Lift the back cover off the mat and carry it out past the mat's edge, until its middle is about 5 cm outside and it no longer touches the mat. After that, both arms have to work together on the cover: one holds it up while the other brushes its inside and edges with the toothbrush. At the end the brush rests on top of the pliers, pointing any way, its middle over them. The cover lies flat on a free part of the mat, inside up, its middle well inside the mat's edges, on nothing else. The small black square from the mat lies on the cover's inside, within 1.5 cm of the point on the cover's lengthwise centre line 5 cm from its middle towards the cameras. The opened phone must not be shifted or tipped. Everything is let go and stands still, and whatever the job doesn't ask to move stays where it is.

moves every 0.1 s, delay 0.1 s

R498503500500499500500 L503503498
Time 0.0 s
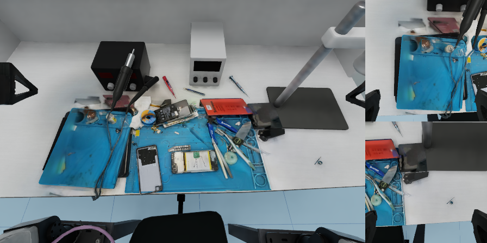C562 R586569297500588547600501498090 L410569304502588547600498498090

R496506499501498500500 L507507496
R491514498502495501494 L516515491502498500500
R486517499505493501494 L523519487504497500500
R478522499508489501490 L532525481506495501500
R473526502510486502493 L536529481508492501500
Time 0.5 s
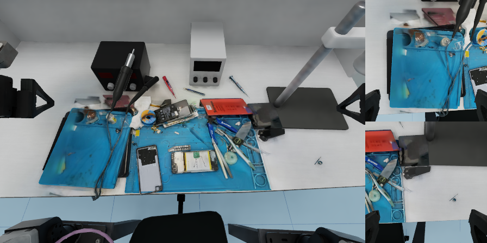C562 R584576294498590545600501501083 L416577300503589545600499496090

R468533503512483502488 L539536481509490501500
R465537505514481503491 L538538482509487500500
R463539506515480503487 L537538484510484500500
R463537508516480504491 L537538485511482499500
R463535510517480504487 L536538485512481499500
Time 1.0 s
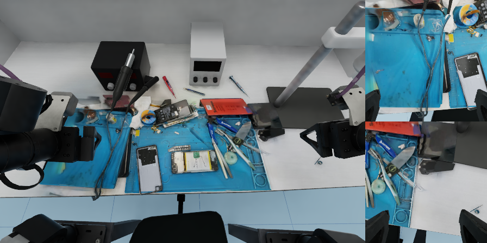C562 R572597290486587547598504522064 L437596287501588548600502494090

R462535511517480505491 L535538486512480498500
R461534510517480505487 L536538487512479497500
R461534510517480505491 L537539487512479497500
R463529511517481505489 L538539486513480496500
R465525512517482505493 L538537486513482495500
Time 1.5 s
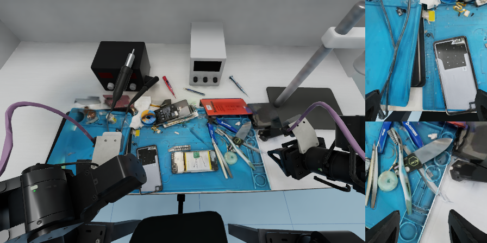C562 R559619287471582549589504545044 L455617277493584553600507503090

R469517514516485505492 L533531489512484495500
R473513513515487505495 L527526492511486495500
R479504513513490505500 L520514497509488495500
R483499512512492505500 L517505500508491495500
R487493512510495504500 L510497503507493496500
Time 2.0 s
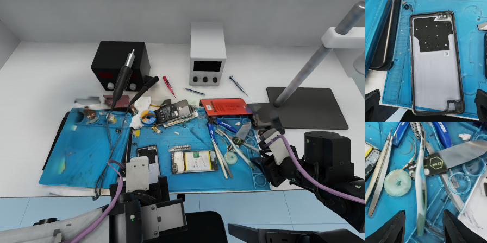C562 R550631287461576552581502558035 L467631270487580558599504516090

R490492509507496503500 L504494504506496498500
R492492506505497503500 L499494504504497500500
R493494504503497502500 L497494503504499502500
R493495503503497502500 L497494503503499502500
R494496502502497502500 L497494503503499503500
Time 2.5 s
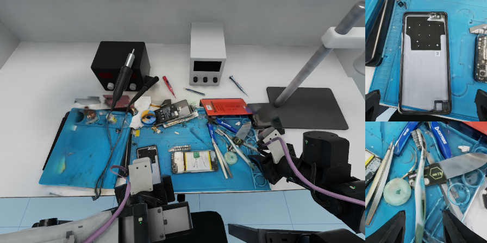C562 R549631289459573555580500560035 L470632270489579560598499520090

R495496502502498502500 L496495502503500503500
R496497501 L497496502502500503500
R498498501 L496498500501500503500
L497499500
hold
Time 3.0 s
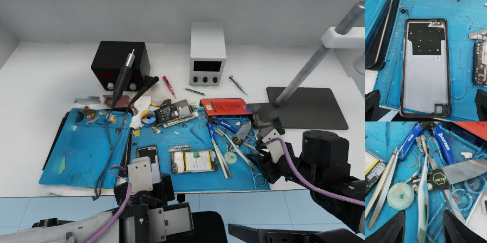C562 R548630290457571555579500562035 L469630271487577562598500521090

hold
hold
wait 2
R500504501 L500504500
R499507501 L500507501
R498516501500499500500 L500515502
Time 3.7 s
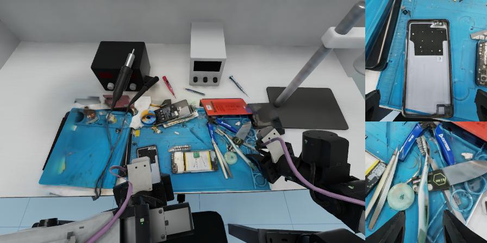C562 R547630290457571555578500562035 L469630271486577562598501521090

R497523501500498500500 L499521502
R497525501 L497525502
R496521503503497500500 L498524502500501499500
R496513506505497501500 L500520502
R496509507506498501500 L501517502
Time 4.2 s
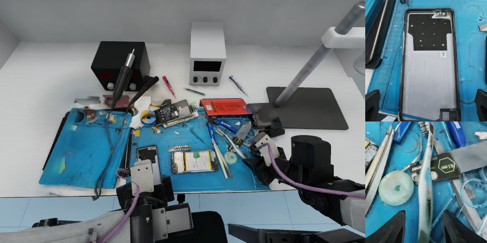C562 R547640289457574551578502563035 L468637271486577562598502521090

R496506506505498501500 L501515502
R497505505505499501500 L500514502
R498505503504499501500 L498512502
R498505501503499500500 L497511502
R498504501 L497509501
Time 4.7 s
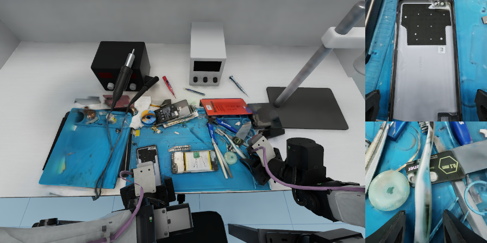C562 R547644290456572553577501564035 L470642271487577563598500520090

R498502501 L496508501
R499502500 L495506501
R500502498 L495505501
R500502497 L495504501
R500503497 L495504501
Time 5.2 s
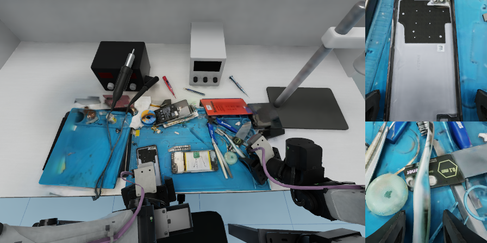C562 R546644291455571555577500564035 L470643271488577563598499520090

R500503496 L494504501
R500503497 L495503501
R500502498 L497502501
hold
hold
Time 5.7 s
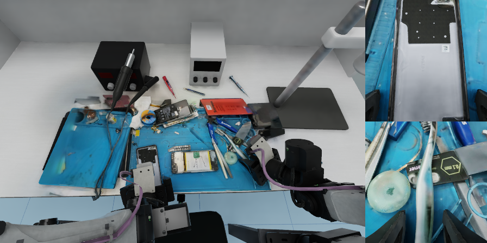C562 R546645290455571554577500564035 L469644272487577563598500520090

hold
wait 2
R501501500 L500501500
R501501500500500500465 L500501500499500500460
R501501500500500500465 L500501500499500500460
R501501500500500500484 L500500499499500500460
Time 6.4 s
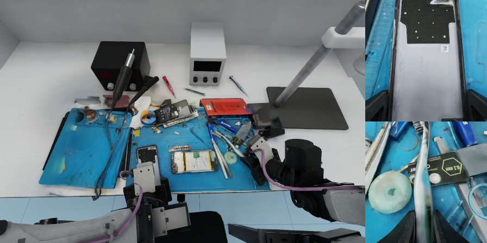C562 R546645290455571554576500565016 L469644272488577563598500520073

R501501500499500500484 L500500499499500500460
R501501500499501500484 L500500499499500500460
R501498500 L500499499
R501495500 L500497499
R501487500 L500492499
R500478500 L500487499
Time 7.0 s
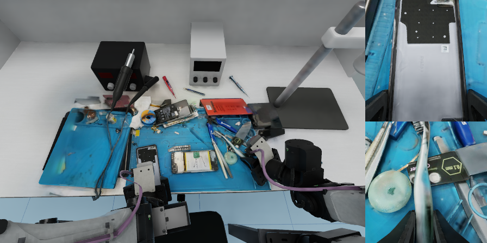C562 R546645290455571553576500565016 L469644272487577563598500520073

R499468502501499500490 L500479499
R499464502501499500490 L504473499
R496467495502494498490 L505469498500503498490
R493470490504490496490 L504470496500506498490
R487474485509484493490 L501472491500511499490
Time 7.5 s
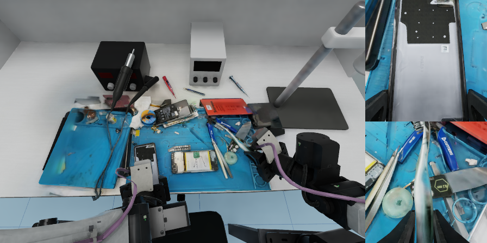C562 R546632291454568557575495566016 L468638272487577562598501519073

R481474484514478492490 L501475487500515500490
R478473484518475491490 L500479482500521501490
R477472485521473490490 L497483479500524502490
R475471484523471490490 L497485477500527502490
R475471484524470490490 L499485476500529501490
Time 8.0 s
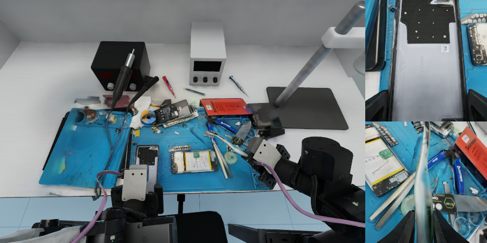C562 R539623286446562557553473580016 L467629266502577564600499497073

R475470485524470491490 L500486476500530501490
R475468485525470491490 L500486475500530501490
R474465485526469491490 L500486475500531501490
R473463485527469492490 L500487475500531501490
R473464484526469492490 L499487475500531502490
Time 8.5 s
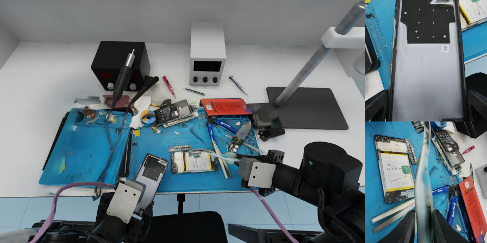C562 R530615281434555551516444581016 L466623256526577558592499460073

R473465483526469492490 L500488474500531502490
R474464482527469492490 L499488473500531502490
R474464482527468492490 L499489473500530502490
R475466482526469492490 L499490476500527501490
R475467481526469492490 L499491478500525501490
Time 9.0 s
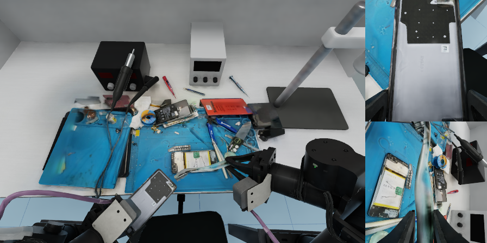C562 R521603276423549540480421558016 L465618247545577545570500429073

R476474480523472492490 L500492482500520500490
R477480480520475493490 L502493484500516500490
R478489481515481495490 L503494489499511499490
R479495483512487497490 L505494492499507498490
R481499488508493499490 L506493494498504496490
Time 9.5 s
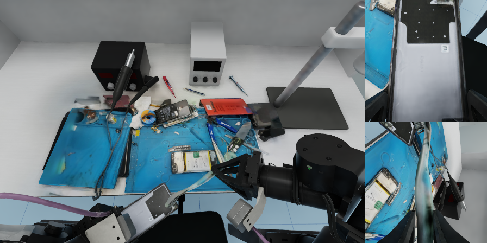C562 R511598269417550525457414528016 L463617242551579535554503416073

R484501494506498501490 L507493494498503496490
R489500499505501502490 L507493495498502495490
R492501500503503502490 L507493495498502495490
R495496502502503503490 L507493495498501495490
R497494503501503503490 L507494496498501496490
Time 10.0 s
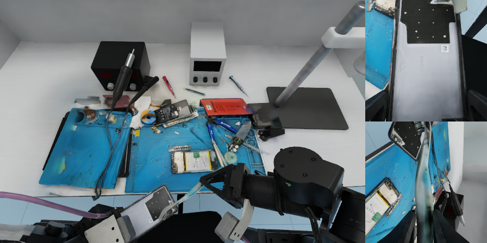C562 R506601265417551522453414521016 L463617242552579534552503414073

R498493504500503503490 L506495497498500497490
R499494502500502503490 L504495499499500497490
R499494502500502503490 L503496499
R499494502500502503490 L502496500
R499495501 L501497500
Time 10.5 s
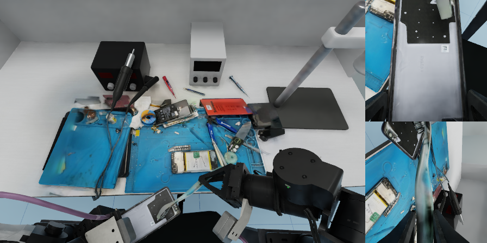C562 R505601266417550524454414521016 L464616241554578532551500414073

R500496500 L501498501
R500497500
hold
hold
hold
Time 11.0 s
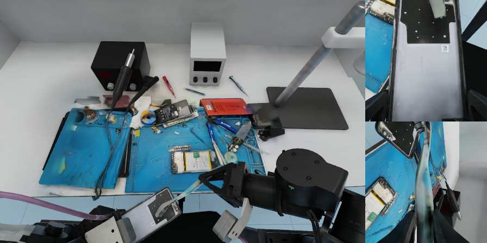C562 R505600266416549525456413521016 L465616241555577532551500414073

hold
R498502501503500502490
R496504503506500504490
R492507506513500508490
R488505511518500513490
R485502511518500513490
R483494511517501512490
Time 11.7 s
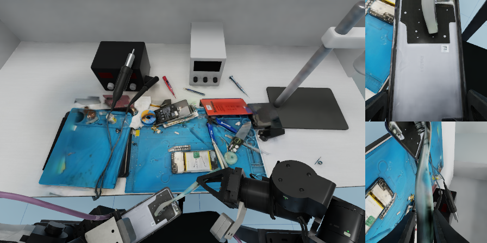C562 R504605266413541528461409514016 L465616241555577532551500414073

R483491508513501509490
R485496505509501505490
R485497502506502503490
R484499499505502502490
R482499496503502501490
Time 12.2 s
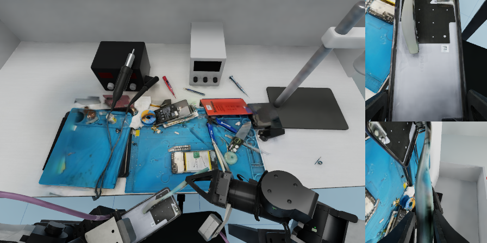C562 R497606266410531530468405504016 L465616240555577532550500414073

R481500495502503500490
R482500496501503499490
R483500497501503499490
R495500505501504499490
R506500511501503499490
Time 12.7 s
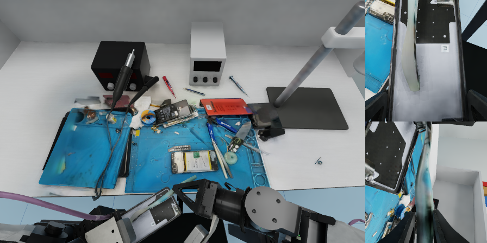C562 R490606262409529530470405502016 L465616241555577532551500414073

R518500518501503499490
R526501521
R529503517 L498502499
R528504512500496497490 L498502499
R527505509500495497490 L498502500
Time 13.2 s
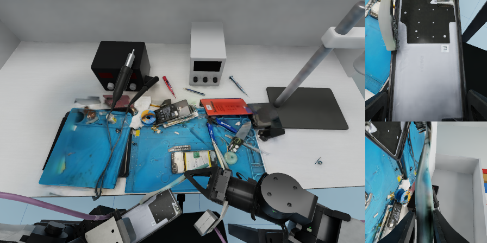C562 R498604270412527538472404503016 L465615241555577533551500414073

R527506508499494497490 L498502500
R518508501499493496490 L498502500
R509509494498493496490 L498502500
R493509482498493497490 L498502500
R484507477499495498490 L498502500
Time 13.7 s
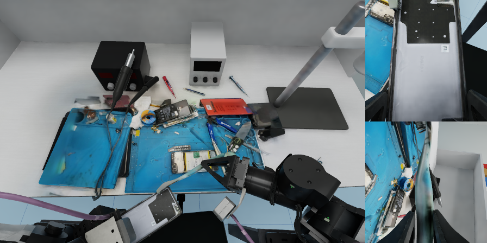C562 R507604275412528537471404503016 L465615241555577533551500414073

R477506475499497498490 L498502500
R477504480
R478503486500504499490
R478502489500506499490
R480501492500506499490
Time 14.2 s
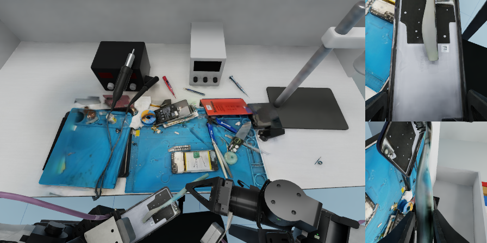C562 R497606262409530528469405501016 L464616241554578532551501414073

R482500494501506499490 L503498500
R498499504501506499490 L503498500
R512499511501505499490 L503498500
R524499516501504499490 L503498500
R531501516501503499490
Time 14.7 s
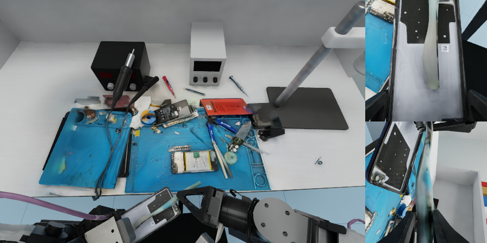C562 R494605260410529532470404502016 L465616241555577532551500414073

R533506511500499497490
R532509507499497496490
R530510505499495495490
R529512502498494495490
R517513494497493495490
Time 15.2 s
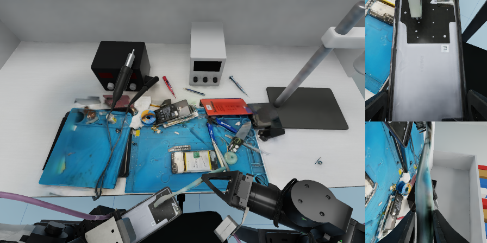C562 R508603268412525539473404502016 L465616241555577532551500414073

R505514485497492495490
R489513475497492495490
R481510474498495496490
R477509476498499497490
R478507484499504498490
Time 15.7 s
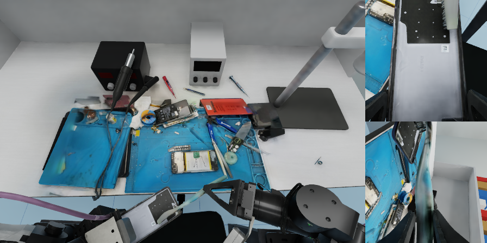C562 R506604260408528529471404500016 L465616241555577532551500414073

R478501490500507500490
R478498492501508501490
R482493497502508502490
R484485502502508505490
R498479513502507506490
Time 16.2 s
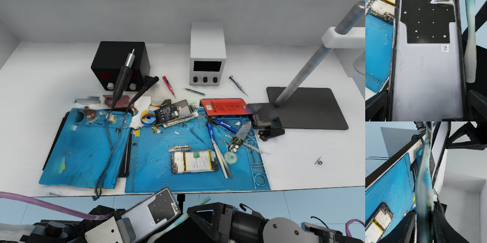C562 R498612250411536527463407502016 L464616241555577532551500414073

R509479519502506507490
R519483522502504505490
R526490524502503503490 L501500497
R529503519 L501500497
R529512512499496494490 L501500497
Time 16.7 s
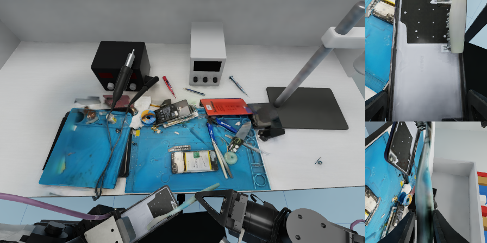C562 R504603259411525537474404502016 L464616241554577534551501414073

R522514504498494493490 L501500498
R517514499498493494490
R508513493498492495490
R503513491498492495490
R500510492498494496490
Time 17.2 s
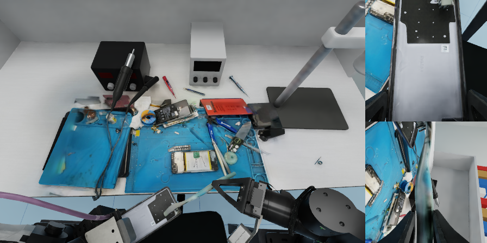C562 R512603264411526538473404501016 L465616241555577532551500414073

R500507494499496497490
R500506497499497497490
R501505498499498498490
R501504498
R500502499
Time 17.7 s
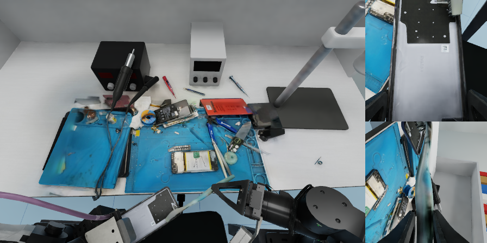C562 R512605262410528534471404501016 L465616241555577532551500414073

hold
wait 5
R502497502
R504495503
R509488506
R513481507
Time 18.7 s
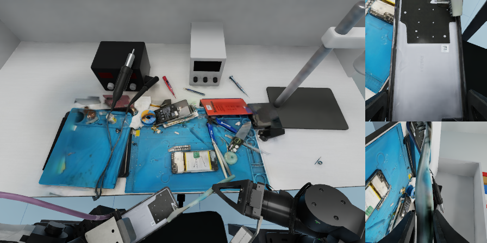C562 R513606263411530534470405503016 L465616241555577532551500414073

R517474511500499500490
R518472511498498500490
R516485516489501499490 L500500501500499500490
R513500519481502498490 L500500502500498500490
R508517524471505497490 L501504510500491500490
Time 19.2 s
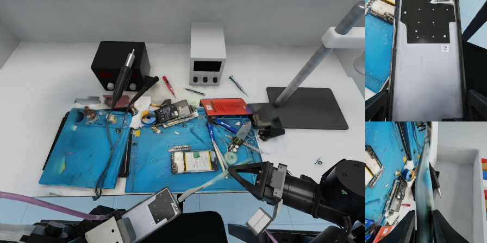C562 R521598272413531540470405508016 L465616241555577532551500414073

R507523530467509498490 L501508517500485500490
R505521533466512499490 L502512527500476500490
R505518536466514500490 L502515533501471500490
R506517538466516500490 L502517536501468500490
R506518538465517500490 L502517537502467499490
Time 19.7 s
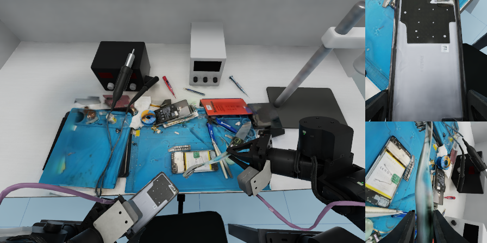C562 R525611286422553533469422554016 L465620248543579544570501429073

R507520537464517499490 L503515537502467497490
R508522536463517499490 L503514537502467496490
R509524535462518498490 L504513537503467496490
R509526532461518497490 L506510537503466495490
R509527530460518497490 L508507536504467494490
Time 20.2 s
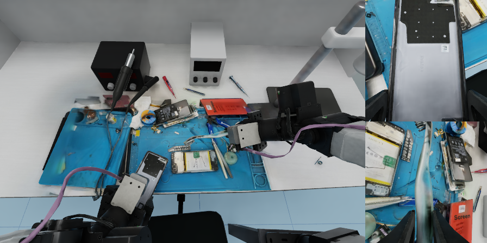C562 R528620304429567522483453587016 L465629262517580557594505465073

R511528529459519496490 L508507535504468494490
R511530520464516496490 L504512528504475495490
R510532511469514496490 L501517521503481497490
R507532498478509497490 L499520512503488498490
R504530493485506497490 L499521508503493499490
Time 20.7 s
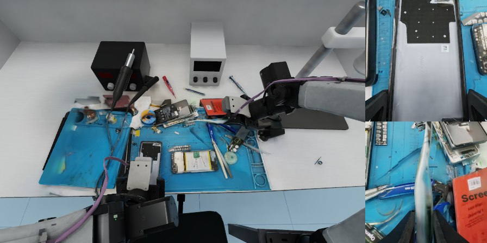C562 R530631317434575507500490599016 L468635273500579561600501498073

R503524493491503498490 L499518505503496500490
R503521495494502499490 L495517504503498501490
R503520495495502499490 L493514503502499502490
R503519493495502499490 L492512503502499502490
R503516493496501499490 L492509503502499503490
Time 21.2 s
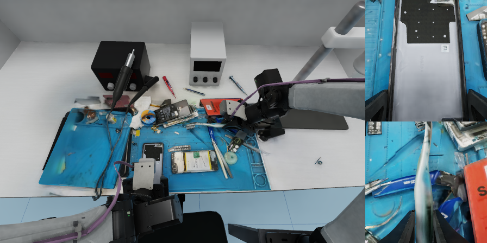C562 R531639317435576504503497600016 L470642274501578562600498502073

R503513494496501499490 L491508502502499504490
R503510494496501499490 L489506502502499505490
R503509493496501499490 L488504502501499505490
R503508493495501499514 L487503501501499505514
R503507492495501499506 L487503501501499505508
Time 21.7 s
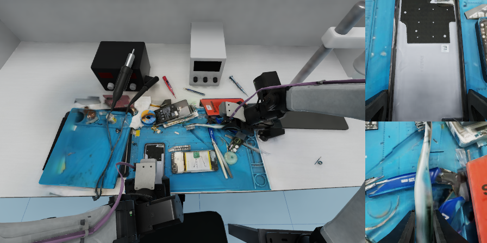C562 R530641317435576505503496600016 L471643274502578562600496502074

R503507492495501499511 L487502501501499505516
R503505493495501499500 L489502501501499505507
R502502494496501499500 L492498501501499504505
R502499495497501499500 L494495500500500503500
R501489497 L495486500
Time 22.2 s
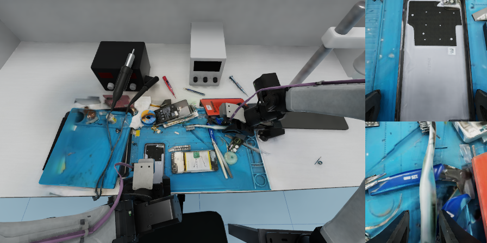C562 R531642316435576503503499600027 L469644274499577564600499503089

R501481498 L497476500
R501471498 L500469502498503501500
R502460501502502500500 L502467504497507501500
R507454498505506502500 L499475508492518503490
R512454493505510503500 L497484510486528506490
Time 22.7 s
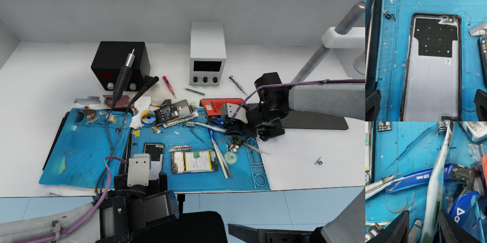C562 R532638313436577500505503600027 L467635276499577563600500502087

R518460483504514504500 L497491512482538508485
R519466478503516505500 L499497510479546509490
R518468477503516506500 L502500508477552509485
R517468481504516506500 L507497507477555507489
R512471489505513506500 L513492509479556505486
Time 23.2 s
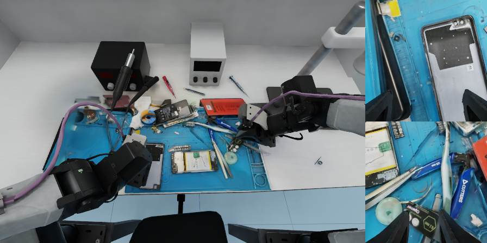C562 R540627304436575513524503597027 L459633285506590543595508469063

R507475493505510506500 L513493510480556505491
R501482498504505505500 L507497509482556508489
R497486501504502504500 L502499508484554511493
R496488503504500504500 L499499509486553512491
R495488503504500504500 L496498511487552513494
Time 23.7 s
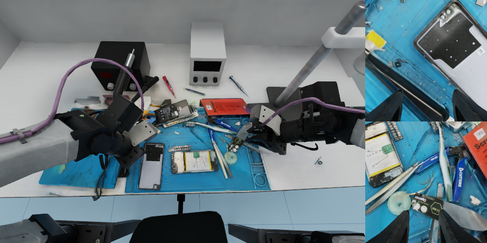C562 R544623300436574521535503594027 L457633293507599516562508422045

R495488503505499503500 L493498513488550514491
R496488503505499503500 L490499513488548514493
R496489503505499503500 L491503510490540512493
R497492502503499502500 L492507507491533510500
R498497501 L496508501494522505500
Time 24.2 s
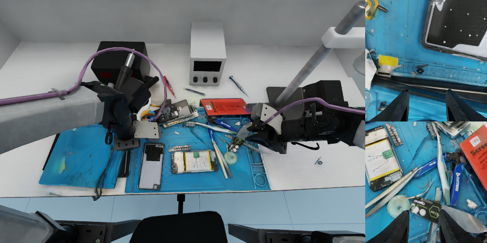C562 R543620301434572524535501594027 L453634300491600503513504401033

L500507500496514501500
L504502500497508498500
L505501500498505497500
L506501499498503497500
L507500499498502497500
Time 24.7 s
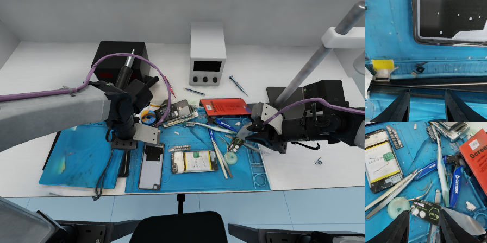C562 R543620301434571524534501594027 L451636300486599501500501400032

L507500499498502497500
L507500499498502496500
L506500499498502497500
L506499500499501497500
L505499500
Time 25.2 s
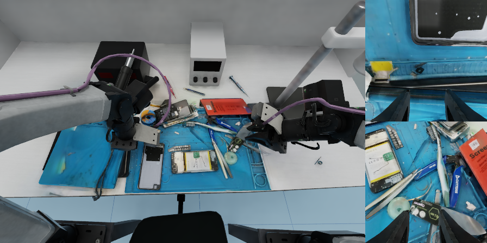C562 R543620301434571524534501594027 L451637300486599500498500400032

L504499500
L503499500
hold
hold
hold
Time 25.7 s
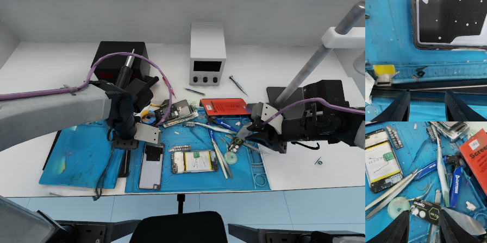C562 R543620301434571524534501594027 L452636300488599500498500400032

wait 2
L498503500
L497506500
L496511500
L496516501
L495518500
L495519500
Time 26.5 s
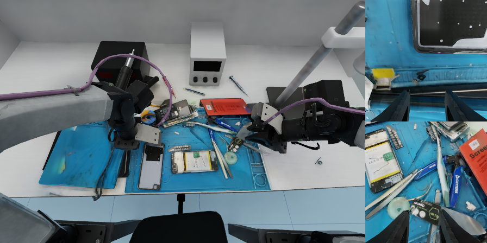C562 R543620301434571524534501594027 L452639301488599500498499400032

L496516500
L497514501
L497513501
L497512500
L497511499
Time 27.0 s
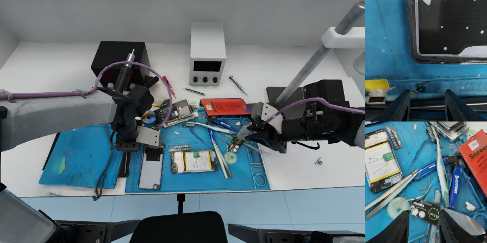C562 R543619301434571524534500594027 L452643301488599500498499400032

L496509499
L496507499
L496505498
L496505498
L496505497
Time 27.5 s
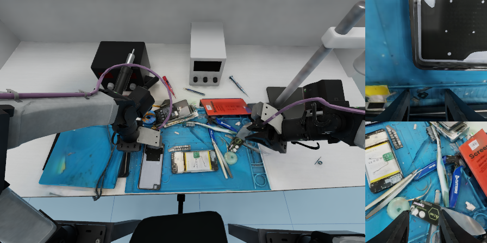C562 R543620301434571524534500594027 L452645301488599500498500400032

L496504498
L498502499
L498502500
L498502500
L498502500
L498502499
L498502499
L498502500
L498502500
L498502500
L498502500
L498502500
L498502500
L498502499500500501494
L498501499500500500494
L498501498500500501488
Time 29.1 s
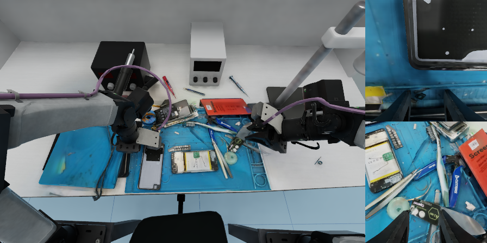C562 R543620301434571524534500594027 L451645301489599500498499400029

L498501498500500501488
L498501498500500501488
L498501498500500501491
L498501499500500501491
L498501499500500501493
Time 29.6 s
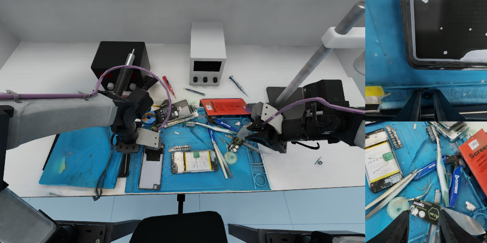C562 R543620301434571524534500594027 L451645300489599500497499400011

L498501499500500501495
L498501499500500501495
L498501499500500501495
L498501499500500501504
L498501499
L499501499
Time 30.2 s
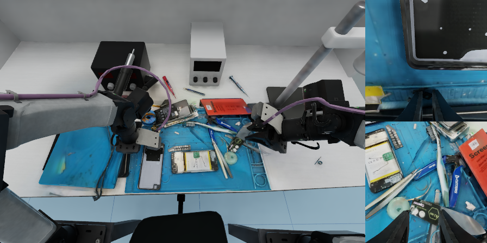C562 R543620301434571524534500594027 L451645300489599500497499400009

L499501499
L499501499
L499501499
L499501499
L499501499
L499501498
L499501498
L499501499
L499501499
L499501498
L499499499
L499496499
L499489498
L500482498
L501474498
L503466498
L513463501
L522465502503500498500
L532474498503499498500
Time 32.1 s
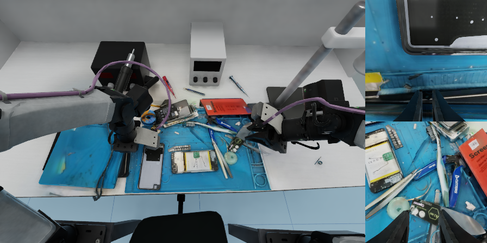C562 R543620301434571524534500594027 L451641299487599498497497400009

L539482493
L541489492502498499500
L540495493501497499500
L530501495500496499500
L522504497500495499500
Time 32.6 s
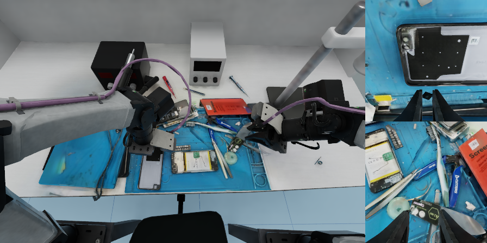C562 R543620301434571524534500594027 L464639297487599501494500400009

L514502499500496499500
L513500503501497498500
L512497504501498497500
L512494504502498497500
L511493504502498497500
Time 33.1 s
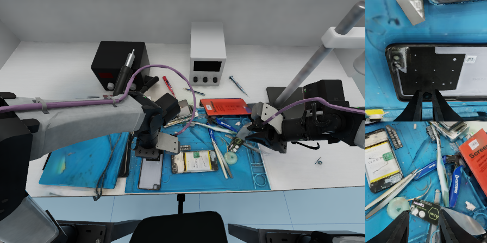C562 R543620301434571524534500594027 L466642295485599499497498400009

L511493503502499497500
L511493503501499497500
L510493503501499497500
L509493502
L506495501
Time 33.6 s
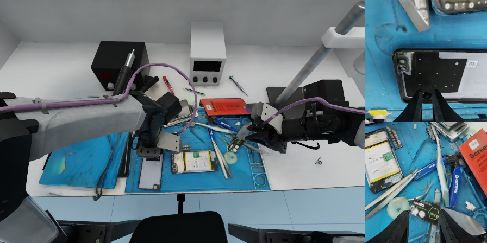C562 R543620301434571524534500594027 L468641296487599500498500400009

L502497499
L500497499
L499498499
hold
hold
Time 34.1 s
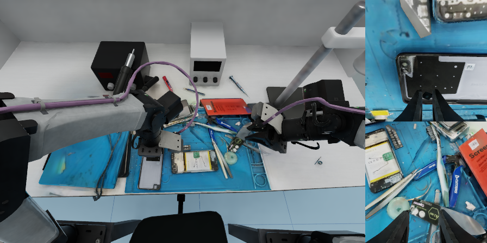C562 R543620301434571524534500594027 L469640296488599499498499400009

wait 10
L500501500
L501503500
L501506500
L501510499
L501511499
L500512498
L498512496
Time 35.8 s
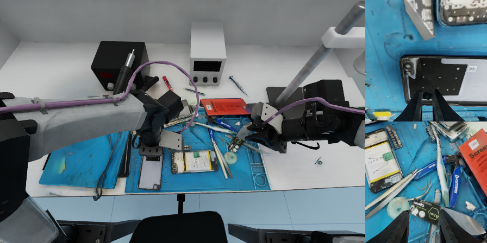C562 R543620301434571524534500594027 L470641297489599501498501400009

L497512495
L497512495498500502514
L497511495498500502505
L497511495
L497511495498500502495
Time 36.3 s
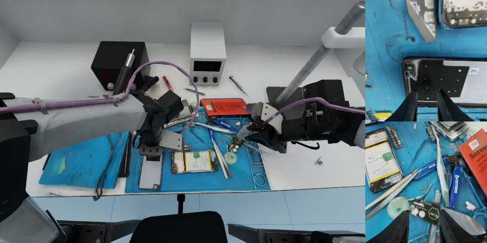C562 R543620301434571524534500594027 L470641297490599501498501400016

L497510495
L497508496
L499505498
L499502499500500500506
L499501499500500500506
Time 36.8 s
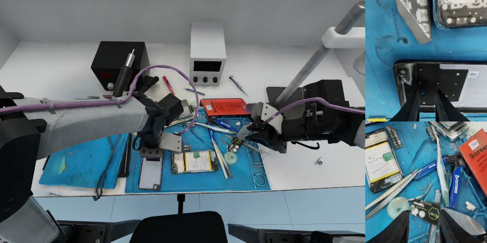C562 R543620301434571524534500594027 L469643296488599500498500400015

L499500499
L499498501
L499491501
L499483501
L499474500
L498465499
L495457491501500495500
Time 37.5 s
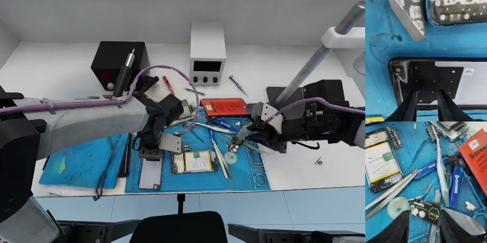C562 R543620301434571524534500594027 L469642295487599498498498400019

L492450483502500490500
L486448471502500486500
L482452461500501485500
L483462466499501487500
L487470473499501489500
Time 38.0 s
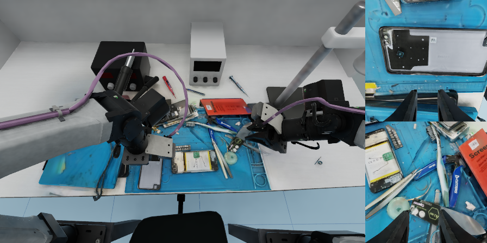C562 R543620301434571524534500594027 L464627286499600501499501400019

L494481485499501493500
L497489491498501495500
L499492496499501497500
L498493498
L498493498
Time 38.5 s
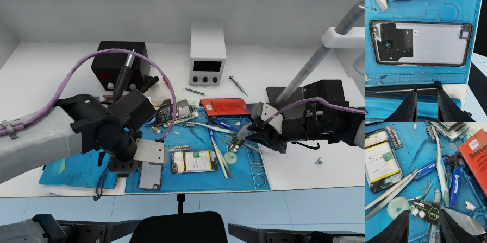C562 R543620301434571524534500594027 L462623281505600500499500400019

L498492499
L499493499
L499494500
L500496500
L500498501
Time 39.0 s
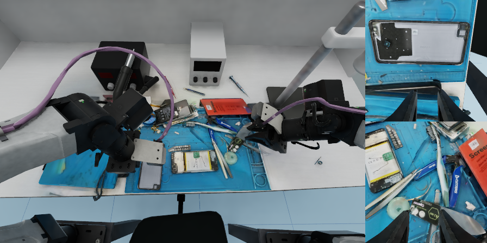C562 R543620301434571524534500594027 L462621281507600499498499400019

hold
hold
L501499501
L501499501
hold
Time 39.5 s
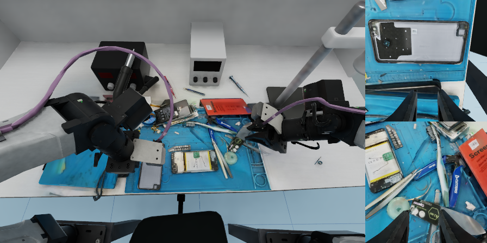C562 R543620301434571524534500594027 L462621281507600499498499400019

hold
L501499501
hold
hold
hold
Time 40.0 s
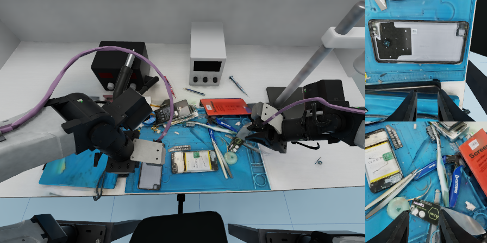C562 R543620301434571524534500594027 L462621281507600499498499400019

hold
hold
hold
hold
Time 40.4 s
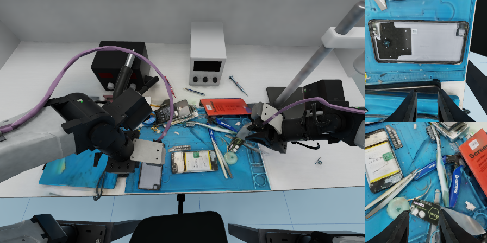C562 R543620301434571524534500594027 L462621281507600499498499400019

hold
hold
hold
hold
hold
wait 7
done
